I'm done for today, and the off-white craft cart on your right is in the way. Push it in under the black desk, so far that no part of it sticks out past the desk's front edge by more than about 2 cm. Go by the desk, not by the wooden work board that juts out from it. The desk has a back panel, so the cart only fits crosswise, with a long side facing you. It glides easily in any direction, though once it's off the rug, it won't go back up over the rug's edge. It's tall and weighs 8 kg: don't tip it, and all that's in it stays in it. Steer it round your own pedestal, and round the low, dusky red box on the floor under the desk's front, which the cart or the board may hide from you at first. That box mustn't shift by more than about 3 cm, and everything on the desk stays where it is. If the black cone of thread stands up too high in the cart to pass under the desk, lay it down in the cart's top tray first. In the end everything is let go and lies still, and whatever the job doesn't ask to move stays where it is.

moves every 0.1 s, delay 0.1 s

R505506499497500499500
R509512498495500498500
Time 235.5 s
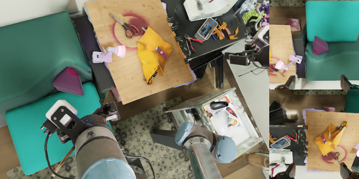C574 R617627315483587546408503461087 L492629262481588545408500461088

R521527495489500495500
R531540492483500493500
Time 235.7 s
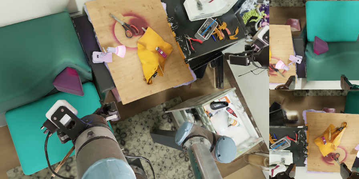C574 R618629315484588545408503461087 L492629262481588545408500461088

R545556489476499490500
R555569486471499487500
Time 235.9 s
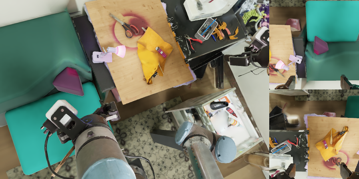C574 R621633314486591539408503461087 L492629262481588545408500461088

R562578484467499486500
R566583483465499485500
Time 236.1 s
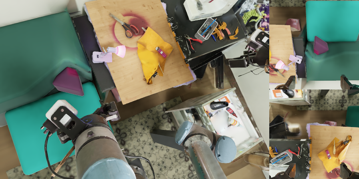C574 R626638314489594532408503461087 L492629262481588545408500461088

R568585482463499484495
R569586481463499484495
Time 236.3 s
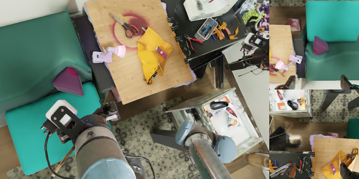C574 R636650311497599515408503460087 L492629262481588545408500461088

R569586481463499484493
R569586481463499484490
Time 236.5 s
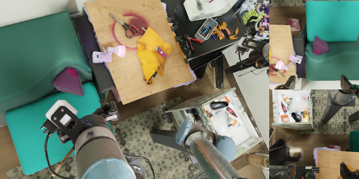C574 R644661309504600499409503460086 L492629262481588545408500461088

R569586481463499484495
R569586481462499484500
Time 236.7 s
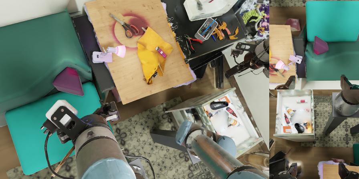C574 R652671307510598484409503459082 L492629262481588545408500461088

R569586481462499484500
R568586482463499484500
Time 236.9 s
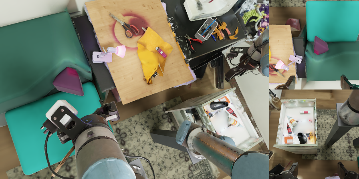C574 R661682305517593469409502458078 L492629262481588545408500461088

R566588482463499484500
R564589482464499484500
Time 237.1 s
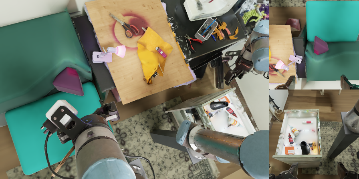C574 R669692303523586454409501458079 L492629262481588545408500461088

R558594481466499485500
R552598481468499486500
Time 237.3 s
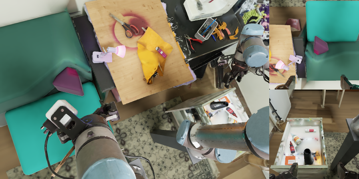C574 R677702301528576442410501457079 L492629262481588545408500461088

R538596482473499488495
R527593483478499490495
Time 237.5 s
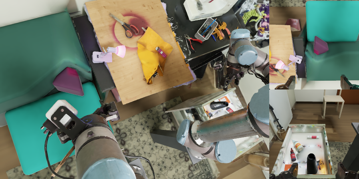C574 R683714299533566432410501457079 L492629262481588545408500461088

R516577485484499493495
R510563488489499495490
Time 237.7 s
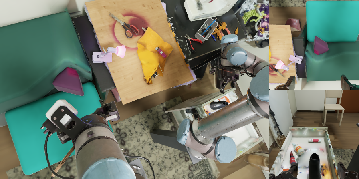C574 R687725297536557426410500456078 L492629262481588545408500461088

R505542491493500497500
R503526494496500498500
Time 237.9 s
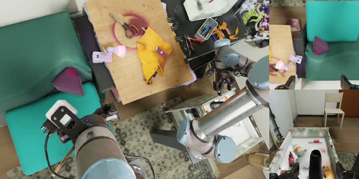C574 R689733295537553424410500456074 L492629262481588545408500461088

R501514497
R501507498499500499504
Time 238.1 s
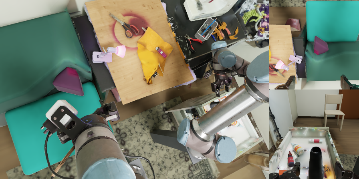C574 R689737295538551423410500456070 L492629262481588545408500461088

R500504499499500500505
R500502500500500500505
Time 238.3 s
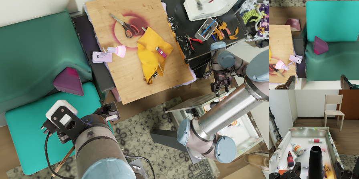C574 R689738294538550422410500456069 L492629262481588545408500461088

R500501500500500500505
hold
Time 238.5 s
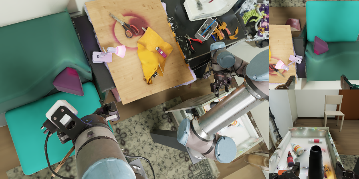C574 R689738294538550422410500456074 L492629262481588545408500461088

hold
hold
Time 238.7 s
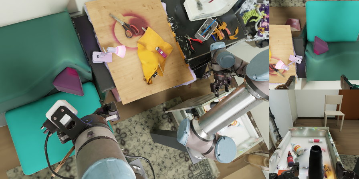C574 R689738294538550422410500456074 L492629262481588545408500461088

hold
R502503496
R504505492
R509512484
R513518476
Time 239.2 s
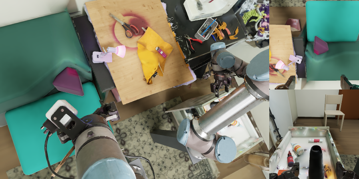C574 R690739294538550422410500456074 L492629262481588545408500461088

R517523468
R520527463
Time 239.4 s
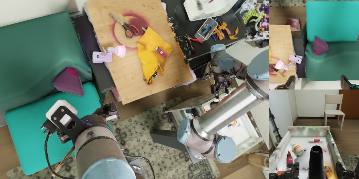C574 R691741291538550422410500456074 L492629262481588545408500461088

R520527460
R520527460
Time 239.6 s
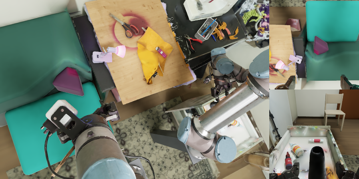C574 R693744287538550422410500456074 L492629262481588545408500461088

R517522465
R514518471
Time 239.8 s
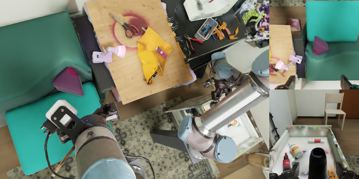C574 R696747282538550422410500456074 L492629262481588545408500461088

R509512480499499500460
R505508487499499501460
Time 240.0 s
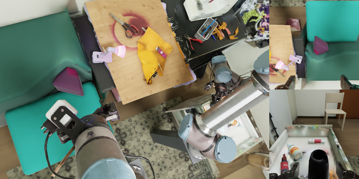C574 R698750279538550422410500456074 L492629262481588545408500461088

R503504493499499501460
R501502496
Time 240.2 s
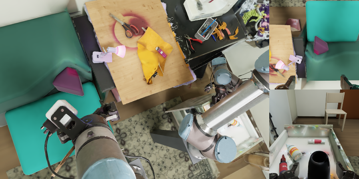C574 R698751277538550422410500456069 L492629262481588545408500461088

R501501498500500500460
R500501499500500500460
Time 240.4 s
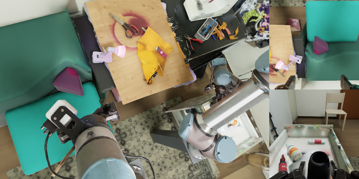C574 R699751276538550422410500456045 L492629262481588545408500461088

R500501499500500500461
R500500500500500500461
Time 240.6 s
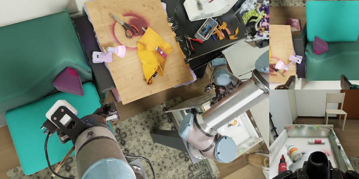C574 R699751276538550422410500455039 L492629262481588545408500461088

R500500500500500500461
hold
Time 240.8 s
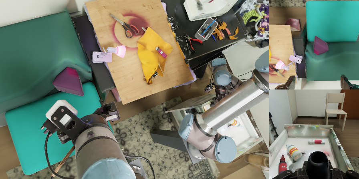C574 R699751276539550422411500455039 L492629262481588545408500461088

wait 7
R500496498
R500492497501501501490
R504488489506501503490
R508485483510501505490
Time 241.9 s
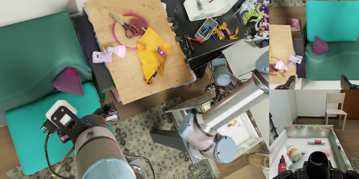C574 R699751276538550422410500456039 L492629262481588545408500461088

R513488473517501508490
R517491466522500510490
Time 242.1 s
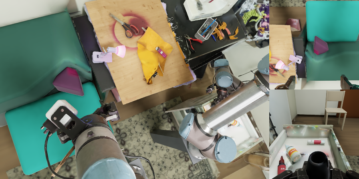C574 R700749274537554424410499456039 L492629262481588545408500461088

R519495461526500512490
R521498458529500513490
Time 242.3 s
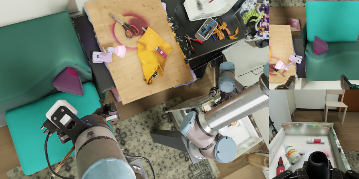C574 R702748270534561429410499457039 L492629262481588545408500461088

R521501458530500514490
R521503458532499514490
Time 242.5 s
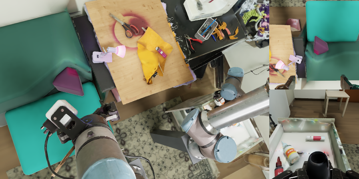C574 R704748264530571436410499457039 L492629262481588545408500461088

R521506460533499514490
R520507462534499514490
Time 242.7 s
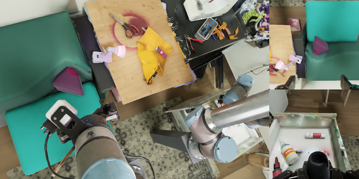C574 R706749259524581446410498457039 L492629262481588545408500461088

R519511465535499515490
R518514467535499515490
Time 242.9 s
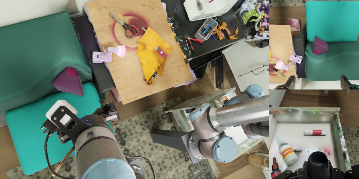C574 R708750255520587455410498457039 L492629262481588545408500461088

R517519472536500515490
R515523475537500515490
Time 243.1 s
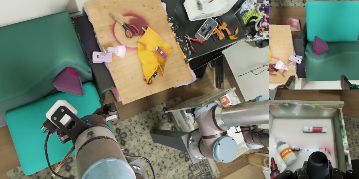C574 R710752250512595471410498456039 L492629262481588545408500461088

R513528481537500516490
R510532485537500516490
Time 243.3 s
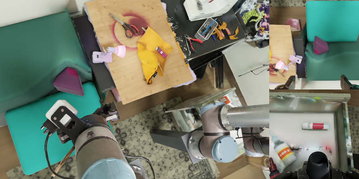C574 R712754247507598482410498456039 L492629262481588545408500461088

R507537490537500516490
R506539493536501516490
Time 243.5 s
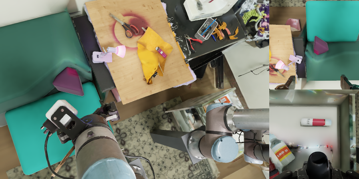C574 R713759245498600501410498456039 L492629262481588545408500461088

R504542497535501515490
R503544499534501515490
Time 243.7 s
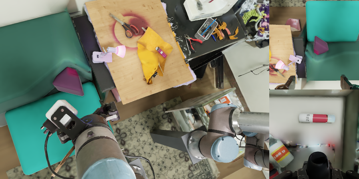C574 R714763244490598516410499455039 L492629262481588545408500461088

R502543501531501513490
R501541502527501512490
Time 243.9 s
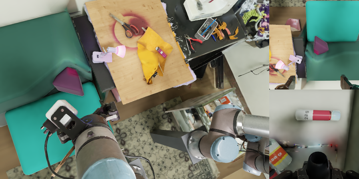C574 R714769243484594530410499456039 L492629262481588545408500461088

R501535502521501509490
R501529502515501507490
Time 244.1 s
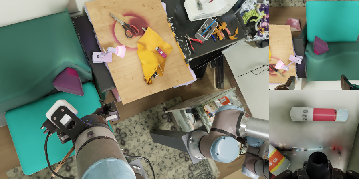C574 R714774243479589541410499456039 L492629262481588545408500461088

R501520501510500504490
R501512501506500503490
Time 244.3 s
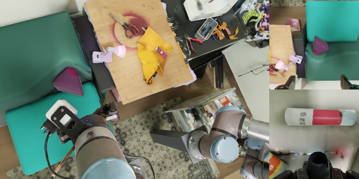C574 R714778244477585547410500456039 L492629262481588545408500461088

R501507500503500501490
R501503500
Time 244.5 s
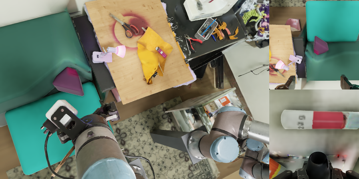C574 R714779244476584549410500456039 L492629262481588545408500461088

hold
hold
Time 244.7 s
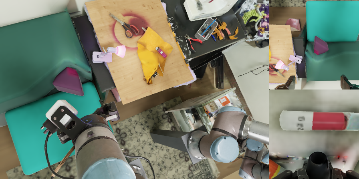C574 R714780244475583550410500456039 L492629262481588545408500461088

hold
hold
R501500500500500500524
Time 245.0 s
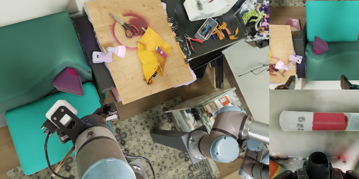C574 R714780244475583550410500456039 L492629262481588545408500461088

R501500500500500500524
R500500500500500500524
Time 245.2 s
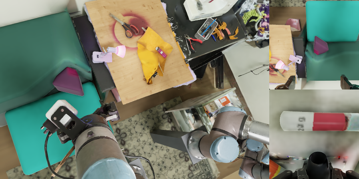C574 R714780244476583550410500456039 L492629262481588545408500461088

R500500500500500500524
R500500500500500500523
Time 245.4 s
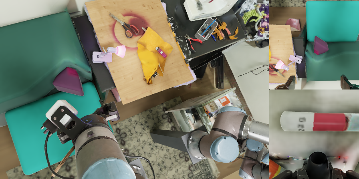C574 R714780244476583550410500456046 L492629262481588545408500461088

R499500500500500500508
hold
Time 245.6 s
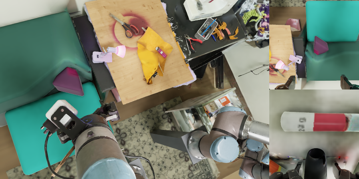C574 R714780244476583550410500456062 L492629262481588545408500461088

hold
hold
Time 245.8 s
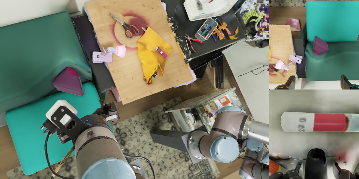C574 R714780244476583550410500456062 L492629262481588545408500461088

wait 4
R502492498
R503485495
R506466491
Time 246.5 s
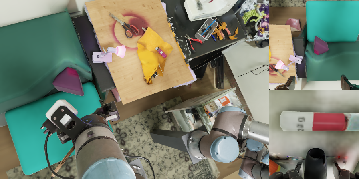C574 R714780244476583550410500456062 L492629262481588545408500461088

R508450486
R507431487500500500505
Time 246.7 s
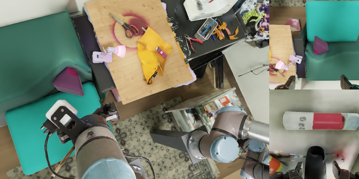C574 R714777243475583550410500456062 L492629262481588545408500461088

R506416490500500500505
R517415481500500500510
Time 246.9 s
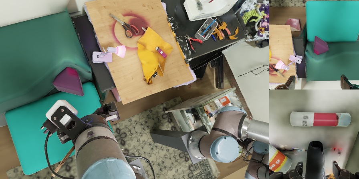C574 R715769241475583550410500456062 L492629262481588545408500461088

R529418472500500500510
R546438457501500500510
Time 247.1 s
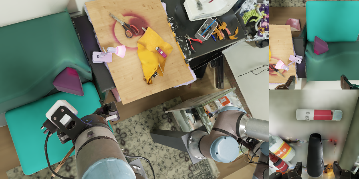C574 R717759239475583550410500456066 L492629262481588545408500461088

R559457446501500500508
R569473437501500500509
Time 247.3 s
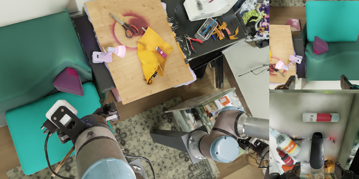C574 R721751235475583551410500456071 L492629262481588545408500461088

R574484432501500500507
R577490430501500501508
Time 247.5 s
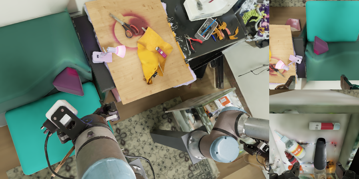C574 R729747228475582551410500456074 L492629262481588545408500461088

R578494429501500501507
R578499429502500501508
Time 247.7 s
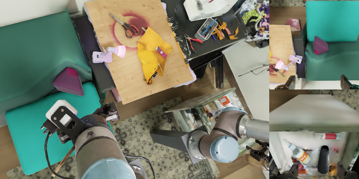C574 R738746219475582551410500456078 L492629262481588545408500461088

R579503429502500501506
R574521434504500502507
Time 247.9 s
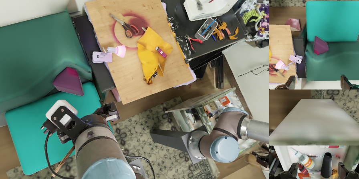C574 R748745211474582552410500456081 L492629262481588545408500461088

R570537440505500502505
R556559455507500503500
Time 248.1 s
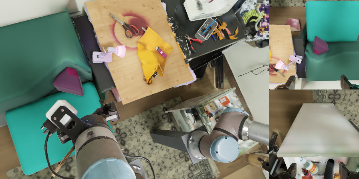C574 R757747203474581553410500456085 L492629262481588545408500461088

R544576468508500504500
R530589482509500504500
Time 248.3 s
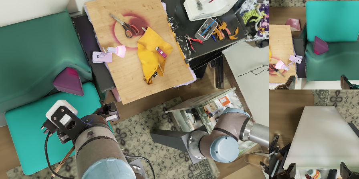C574 R764753196473579555410500456087 L492629262481588545408500461088

R521597491509500504500
R515602498510500504500
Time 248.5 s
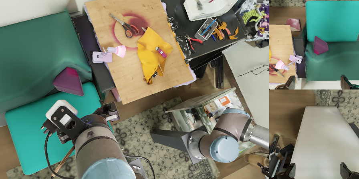C574 R769763194471576558410500456087 L492629262481588545408500461088

R512604501510500504500
R510605502510500505500
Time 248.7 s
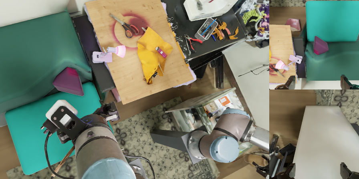C574 R770776193470573561410500456087 L492629262481588545408500461088

R509605503510500505500
R509605503510500505500
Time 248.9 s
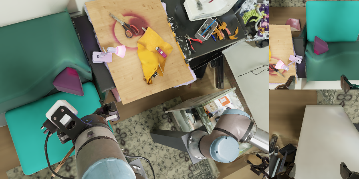C574 R772788193469570564410500456087 L492629262481588545408500461088

R509605504510500505500
R508599504509500504500
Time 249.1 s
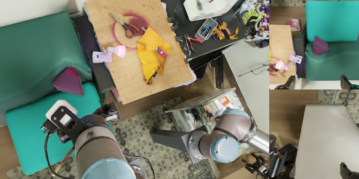C574 R773801194467567567410500456087 L492629262481588545408500461088

R507592504508500504500
R506575503507500503500
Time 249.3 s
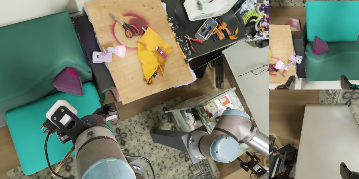C574 R774813194466563569410500456087 L492629262481588545408500461088

R505560503505500503500
R503540502504500502500
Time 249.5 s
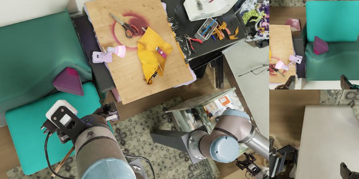C574 R775823194465561571410500456087 L492629262481588545408500461088

R502524501
R502513501
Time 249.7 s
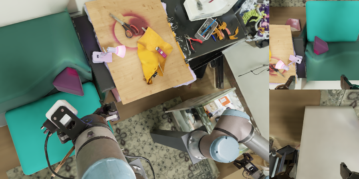C574 R775828194464559572410500456087 L492629262481588545408500461088

R501506501
R501503500
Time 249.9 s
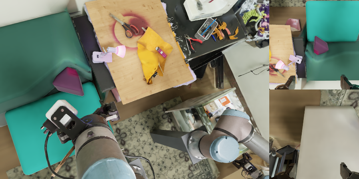C574 R775830195464559573410500456087 L492629262481588545408500461088

hold
hold
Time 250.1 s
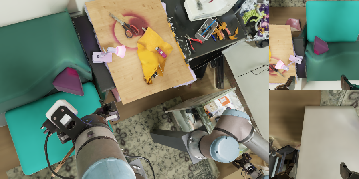C574 R775831195464558573410500456087 L492629262481588545408500461088

hold
hold
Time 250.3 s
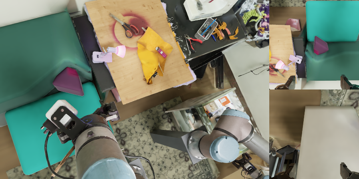C574 R775831195464558573410500456087 L492629262481588545408500461088

hold
R495502507501500501500
R490506513503500501500
R480513526505500503500
R470520538508500504500
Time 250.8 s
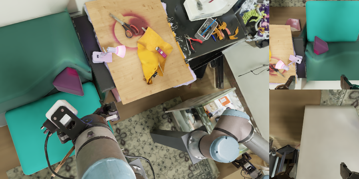C574 R774832196464557573410500456087 L492629262481588545408500461088

R463525547510500505500
R460527552511500506500
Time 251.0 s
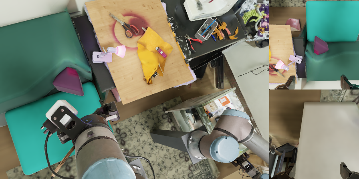C574 R771834200463555575410500456087 L492629262481588545408500461088

R464522548509500505500
R470517542507500504500
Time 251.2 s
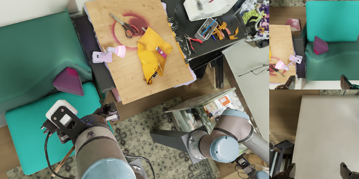C574 R767837206462551577410500456087 L492629262481588545408500461088

R477510533504500502500
R484506526
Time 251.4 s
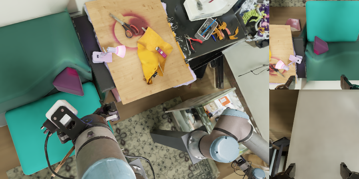C574 R763839211461547579410500456087 L492629262481588545408500461088

R489503521501499500500
R493502519
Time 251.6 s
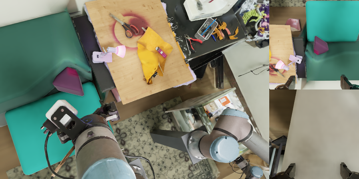C574 R761840214461546579410500456087 L492629262481588545408500461088

R496500522500497500500
R498499526500496500500
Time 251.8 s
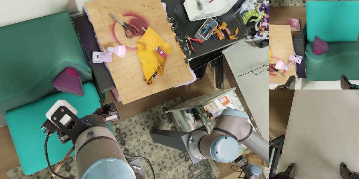C574 R760840217460546579411500455087 L492629262481588545408500461088

R498499539500493500500
R496499550500491500500
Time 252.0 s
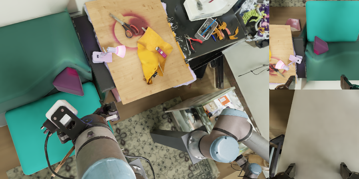C574 R759840220459546579411500454087 L492629262481588545408500461088

R495499560500489500500
R493499568500488500500
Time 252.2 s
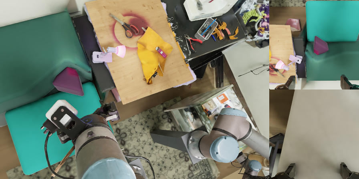C574 R759840225456546577413500451087 L492629262481588545408500461088

R491499573500487500500
R490500575500486500500
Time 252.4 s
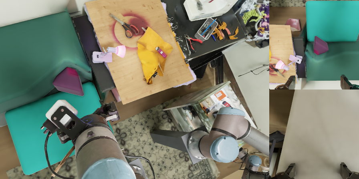C574 R758840233453546575415500447087 L492629262481588545408500461088

R488500576500486500500
R487500577500486500500
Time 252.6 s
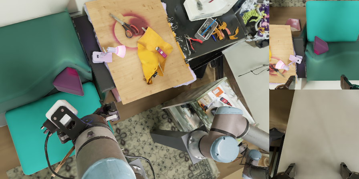C574 R757841242448546572419500442087 L492629262481588545408500461088

R485499577500486500500
R484499577500485500500
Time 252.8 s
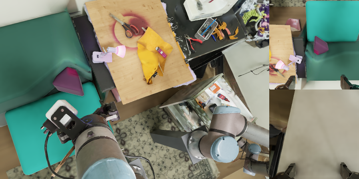C574 R755841251444546569422500437087 L492629262481588545408500461088

R482499576500485500500
R481500576500485500500
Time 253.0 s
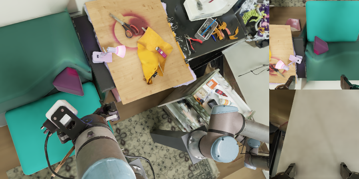C574 R754841261440546566426500433087 L492629262481588545408500461088

R480500575500485500500
R478500575499485501500
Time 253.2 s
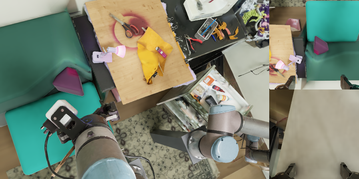C574 R752840270436546562431500428087 L492629262481588545408500461088

R475501575499484501500
R472501574499484501500
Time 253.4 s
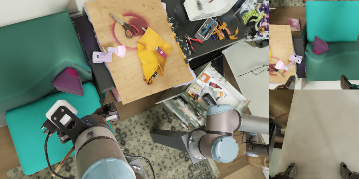C574 R749840279432546558435500424087 L492629262481588545408500461088

R470501573500484500500
R468501573500485500500
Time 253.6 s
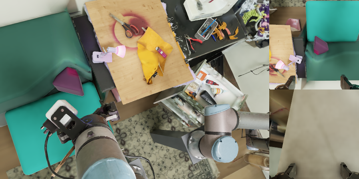C574 R747840285429546554439500421087 L492629262481588545408500461088

R466501572500485500500
R464501571500485500500
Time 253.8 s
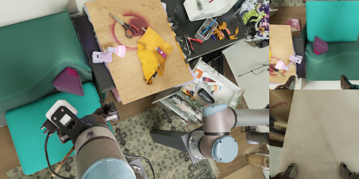C574 R743840296425546548446500416087 L492629262481588545408500461088

R462501569500485501500
R460501568500485501500
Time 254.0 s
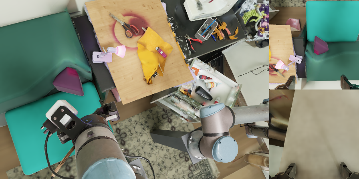C574 R739841305422546543451500413087 L492629262481588545408500461088

R457501566500485501500
R454501564500486500500
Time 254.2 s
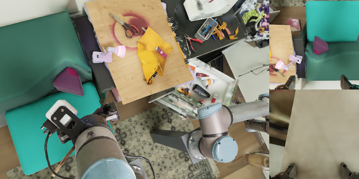C574 R734841313420546538457500410087 L492629262481588545408500461088

R454501558500487500500
R455501553500488500500
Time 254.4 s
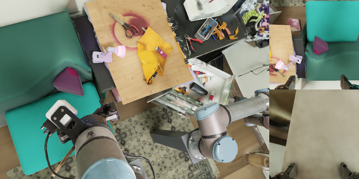C574 R729841321417546533463500407087 L492629262481588545408500461088

R462501542500490500500
R469500533499492500500
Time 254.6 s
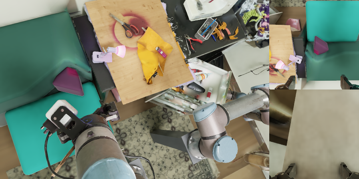C574 R724841328416546529467500405087 L492629262481588545408500461088

R479500522499495500500
R487500513499497500500
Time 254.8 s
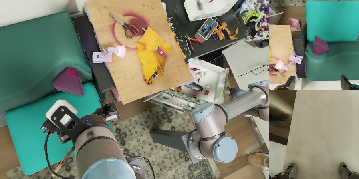C574 R720841331415546526470500405087 L492629262481588545408500461088

R492501507
R496501503
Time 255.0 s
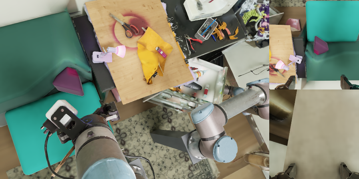C574 R718841334415546524472500404087 L492629262481588545408500461088

R498501502
hold
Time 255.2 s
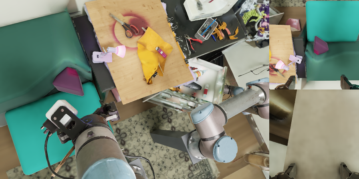C574 R717841334415546524473499404087 L492629262481588545408500461088

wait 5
R504499492501500501500
R509499484501501502500
R514498464502504504500
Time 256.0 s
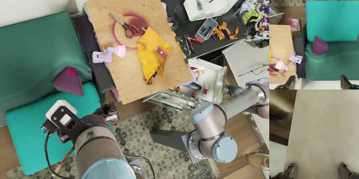C574 R717841334414546524473499404087 L492629262481588545408500461088

R518498447503508506500
R512498431504516507500
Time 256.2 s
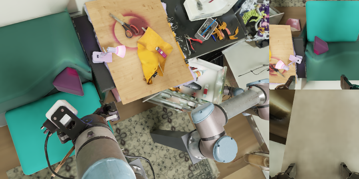C574 R719841331414544525472499404087 L492629262481588545408500461088

R503499419505523508500
R496499413505529508493
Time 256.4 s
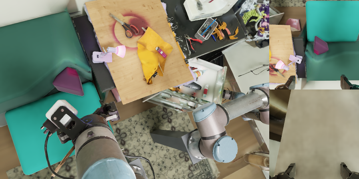C574 R720841326414542528469500405087 L492629262481588545408500461088

R494497411505532507493
R491496410505534507490
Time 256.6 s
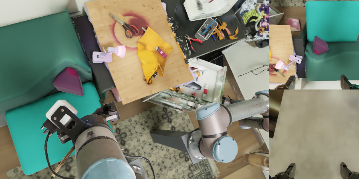C574 R720841313417537541456500410087 L492629262481588545408500461088

R489496409505535507490
R482496413506538507492
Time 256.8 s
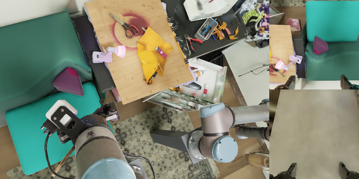C574 R719841302422534553444500417082 L492629262481588545408500461088

R476496417507540507494
R462497430509543507493
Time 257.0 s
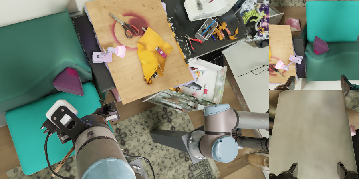C574 R717841291430530565432500427078 L492629262481588545408500461088

R449497442510546506494
R446497471509542505494
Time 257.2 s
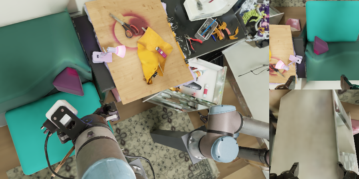C574 R713841281442526577420500440075 L492629262481588545408500461088

R446496496508538504495
R458496517506526503500
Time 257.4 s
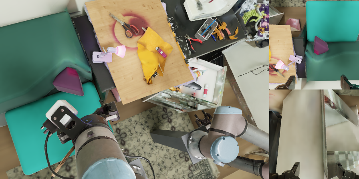C574 R706841276457522588410500456072 L492629262481588545408500461088

R470496528504517502500
R482497524502509501500
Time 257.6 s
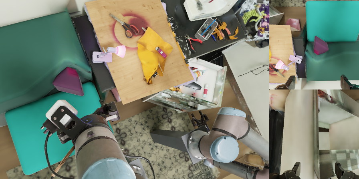C574 R701840277468518593405500468070 L492629262481588545408500461088

R491498517501505500500
R495499510
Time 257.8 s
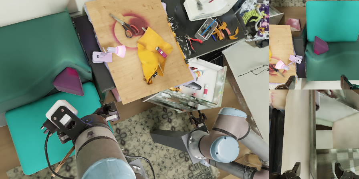C574 R698840281472517595404500472070 L492629262481588545408500461088

R498499505
R499499502
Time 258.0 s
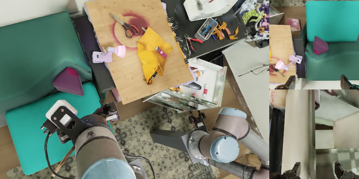C574 R697840282474517595404500473070 L492629262481588545408500461088

hold
hold
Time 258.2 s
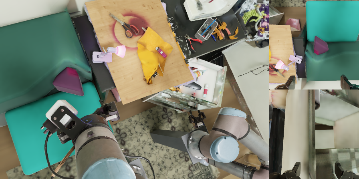C574 R697840282474517595404500474070 L492629262481588545408500461088

hold
hold
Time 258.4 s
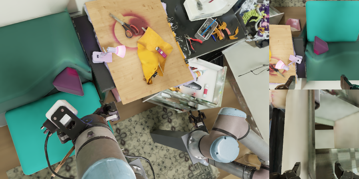C574 R697840283474517595404500474070 L492629262481588545408500461088

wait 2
R500500502
R499500505
R498500509
R497500511500499500500
R496499513
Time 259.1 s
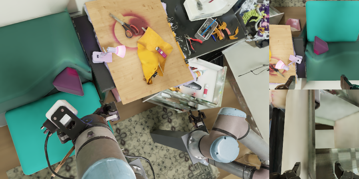C574 R697840283474517595404500474070 L492629262481588545408500461088

R495499514
R495499514
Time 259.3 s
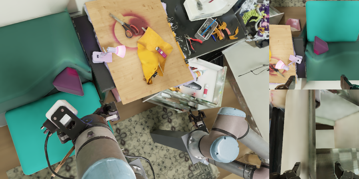C574 R697840285474517595404500473070 L492629262481588545408500461088

R495500514500499500500
R495500517500498500500
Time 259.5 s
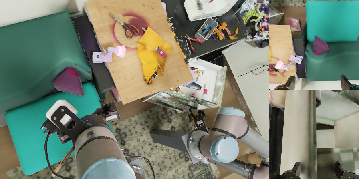C574 R696840286474517595404500473070 L492629262481588545408500461088

R495500518
R496500525500496500500
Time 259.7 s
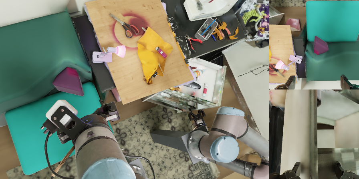C574 R696839288473517595404500473070 L492629262481588545408500461088

R497500530500495500500
R498500536500494500500
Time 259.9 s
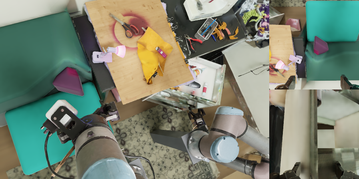C574 R695839291472517594404500471070 L492629262481588545408500461088

R500500539500493500500
R502500541500493500500
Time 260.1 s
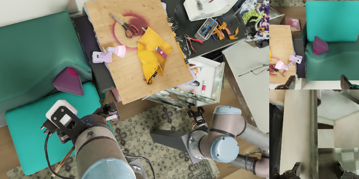C574 R695839295469517594405500469070 L492629262481588545408500461088

R503500542500492500500
R504500543500492500500
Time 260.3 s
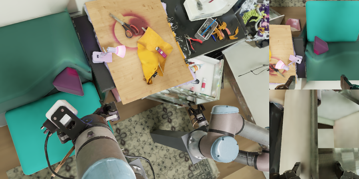C574 R695839298467517593406500467070 L492629262481588545408500461088

R505500543500492500500
R505500543500492500500
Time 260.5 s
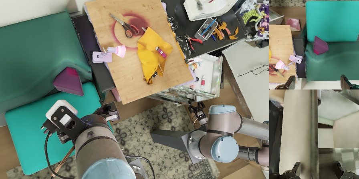C574 R695839305464517592407500463070 L492629262481588545408500461088

R505500543500491500500
R505500543500491500500
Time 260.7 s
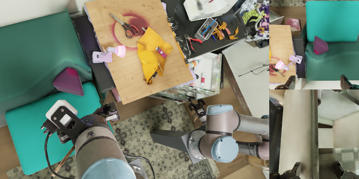C574 R696840310461517590408500460070 L492629262481588545408500461088

R505500544500491500500
R505500544500491500500
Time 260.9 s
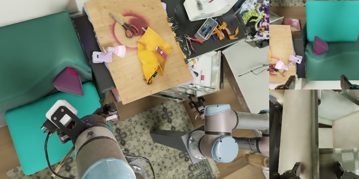C574 R696840315457517589410500457070 L492629262481588545408500461088

R504500544500491500500
R504500544500491500500
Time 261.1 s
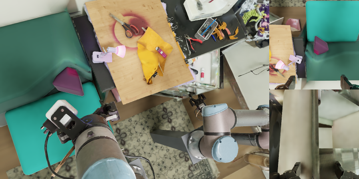C574 R697840320454517587412500453070 L492629262481588545408500461088

R504500544500491500500
R503499544500491500500
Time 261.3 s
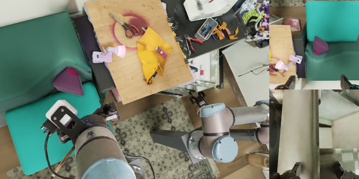C574 R697840325451517585413500450070 L492629262481588545408500461088

R503499544500491500500
R502499539500492500500
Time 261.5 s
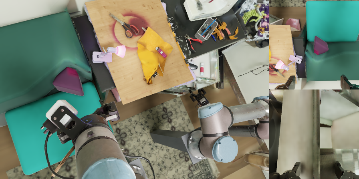C574 R698840330447517583415500447070 L492629262481588545408500461088

R502499534500493500500
R502499524500495499500
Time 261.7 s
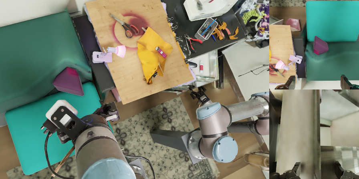C574 R698840335445517581417499444070 L492629262481588545408500461088

R502499516500497499500
R501499510
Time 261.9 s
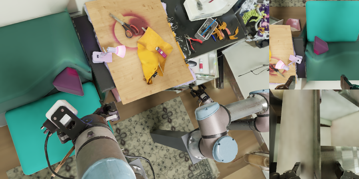C574 R698840338443517580419499442070 L492629262481588545408500461088

R501500505
R501500503
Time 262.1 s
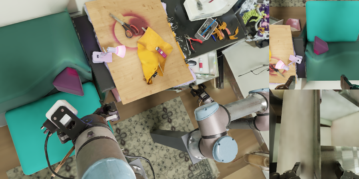C574 R698840339442517580419500441070 L492629262481588545408500461088

R501500502
R501500502
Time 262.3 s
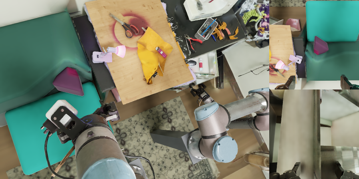C574 R698840340442518579419500441070 L492629262481588545408500461088

hold
hold
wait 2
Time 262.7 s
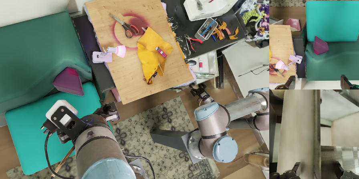C574 R698840340442518579419500441070 L492629262481588545408500461088

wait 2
R501500502
R501500505500498500500
R502500511
R502500516500496500500
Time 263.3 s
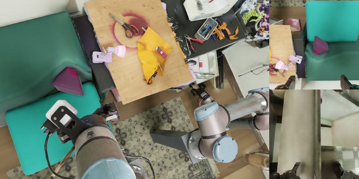C574 R698840340442518579419500441070 L492629262481588545408500461088

R502499525500494500500
R502499532500493501500
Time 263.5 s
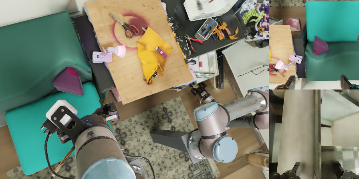C574 R698840342441518578420500440070 L492629262481588545408500461088

R502499540500491501500
R501499546500490501500
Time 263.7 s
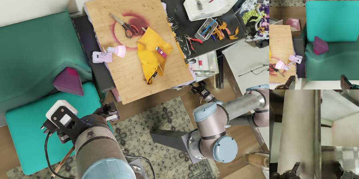C574 R699840346438518577422500437070 L492629262481588545408500461088

R499500550500490500500
R496501552500489500500
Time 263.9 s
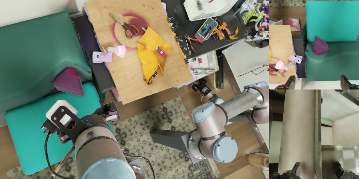C574 R700839351435517574425500434070 L492629262481588545408500461088

R493501553500489500500
R492501553500489501500
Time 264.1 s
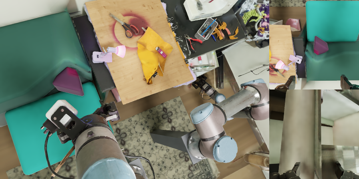C574 R700839358432518571428500431070 L492629262481588545408500461088

R491501553500490501500
R490501553500490501500
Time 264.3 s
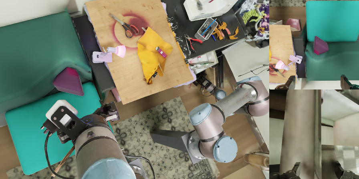C574 R699839364429517568431501428070 L492629262481588545408500461088

R488501553500490501500
R486501553500490500500
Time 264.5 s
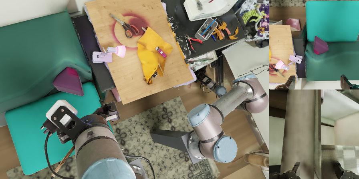C574 R698839371426517565434501425070 L492629262481588545408500461088

R485501549500491500500
R484502545499492500500
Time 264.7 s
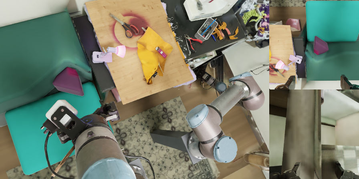C574 R697839377424517562437501422070 L492629262481588545408500461088

R486502535499493500500
R487502527499495501500
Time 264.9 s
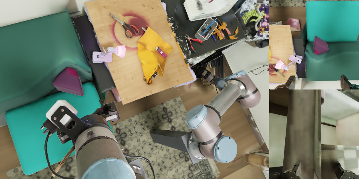C574 R696839383421517559440501420070 L492629262481588545408500461088

R490502517500496501500
R493502509
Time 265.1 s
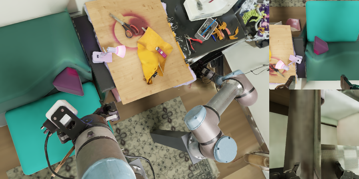C574 R694839387420517557442501419070 L492629262481588545408500461088

R495502504
R496502501
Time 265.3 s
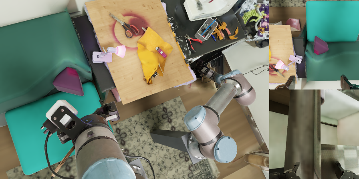C574 R694839388419517557443500418070 L492629262481588545408500461088

R497503500
R497503499
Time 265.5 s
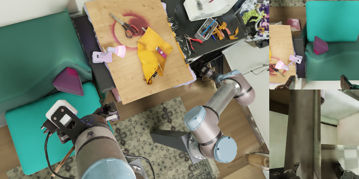C574 R694839389419517556443501418070 L492629262481588545408500461088

R498503499
R498502498
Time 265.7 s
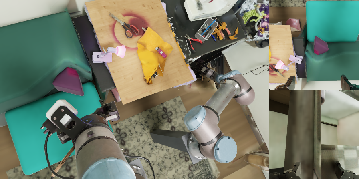C574 R693839389419517556443501418070 L492629262481588545408500461088

hold
hold
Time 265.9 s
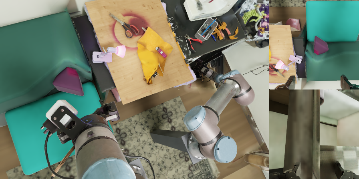C574 R693839389419517556443500418070 L492629262481588545408500461088

hold
hold
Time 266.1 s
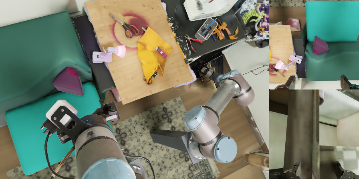C574 R693840389419517556443500418070 L492629262481588545408500461088

hold
hold
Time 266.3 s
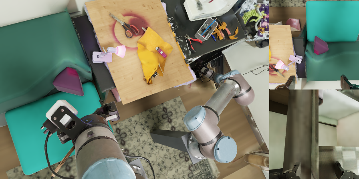C574 R692840388419517556443500418070 L492629262481588545408500461088

R502499501
R502499501
R502499501
R507499498
R512498494
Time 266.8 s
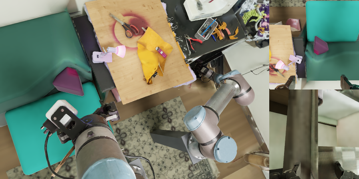C574 R693840388419517556443500418070 L492629262481588545408500461088

R522499483500500500509
R530499473500500500509
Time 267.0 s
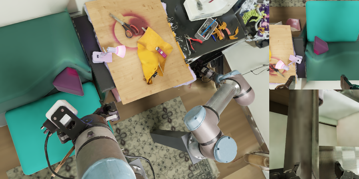C574 R694840388419517556443500418070 L492629262481588545408500461088

R536500459500500500513
R540500449500500500513
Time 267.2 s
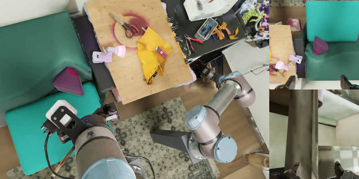C574 R697840385419517556443500418073 L492629262481588545408500461088

R540499445500500500511
R538499443500500500507
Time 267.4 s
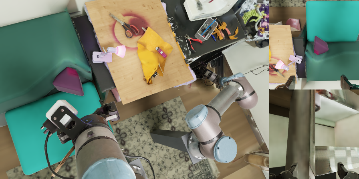C574 R702840379419517556443500418080 L492629262481588545408500461088

R531500451500500500506
R525500460500500500505
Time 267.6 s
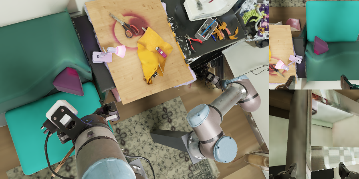C574 R706839374419517556443500418083 L492629262481588545408500461088

R516500473
R510500483
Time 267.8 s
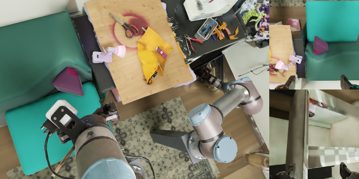C574 R710839367419517556443500418086 L492629262481588545408500461088

R505500491
R502500495
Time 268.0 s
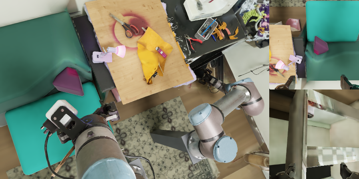C574 R712839365419517556443500418087 L492629262481588545408500461088

R500500498
hold
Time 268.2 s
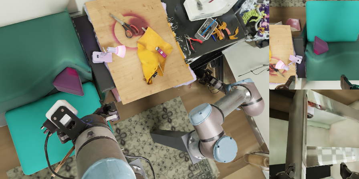C574 R712839364419517556443500418087 L492629262481588545408500461088

hold
hold
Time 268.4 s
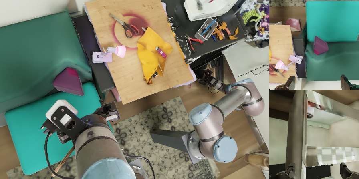C574 R712839364419517556443500418087 L492629262481588545408500461088

hold
hold
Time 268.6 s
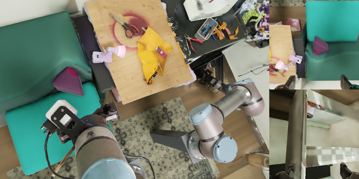C574 R712839364419517556443500418087 L492629262481588545408500461088

hold
hold
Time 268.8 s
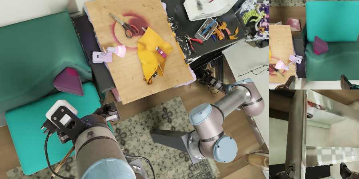C574 R712839364419517556443500418087 L492629262481588545408500461088

hold
hold
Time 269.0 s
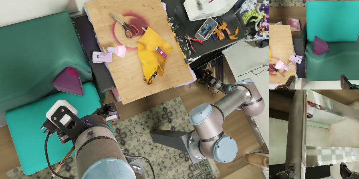C574 R712839364419517556443500418087 L492629262481588545408500461088

hold
hold
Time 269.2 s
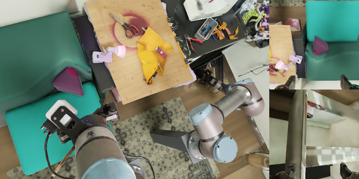C574 R712839364419517556443500418087 L492629262481588545408500461088

hold
hold
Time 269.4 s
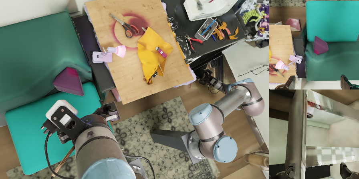C574 R712839364419517556443500418087 L492629262481588545408500461088

done
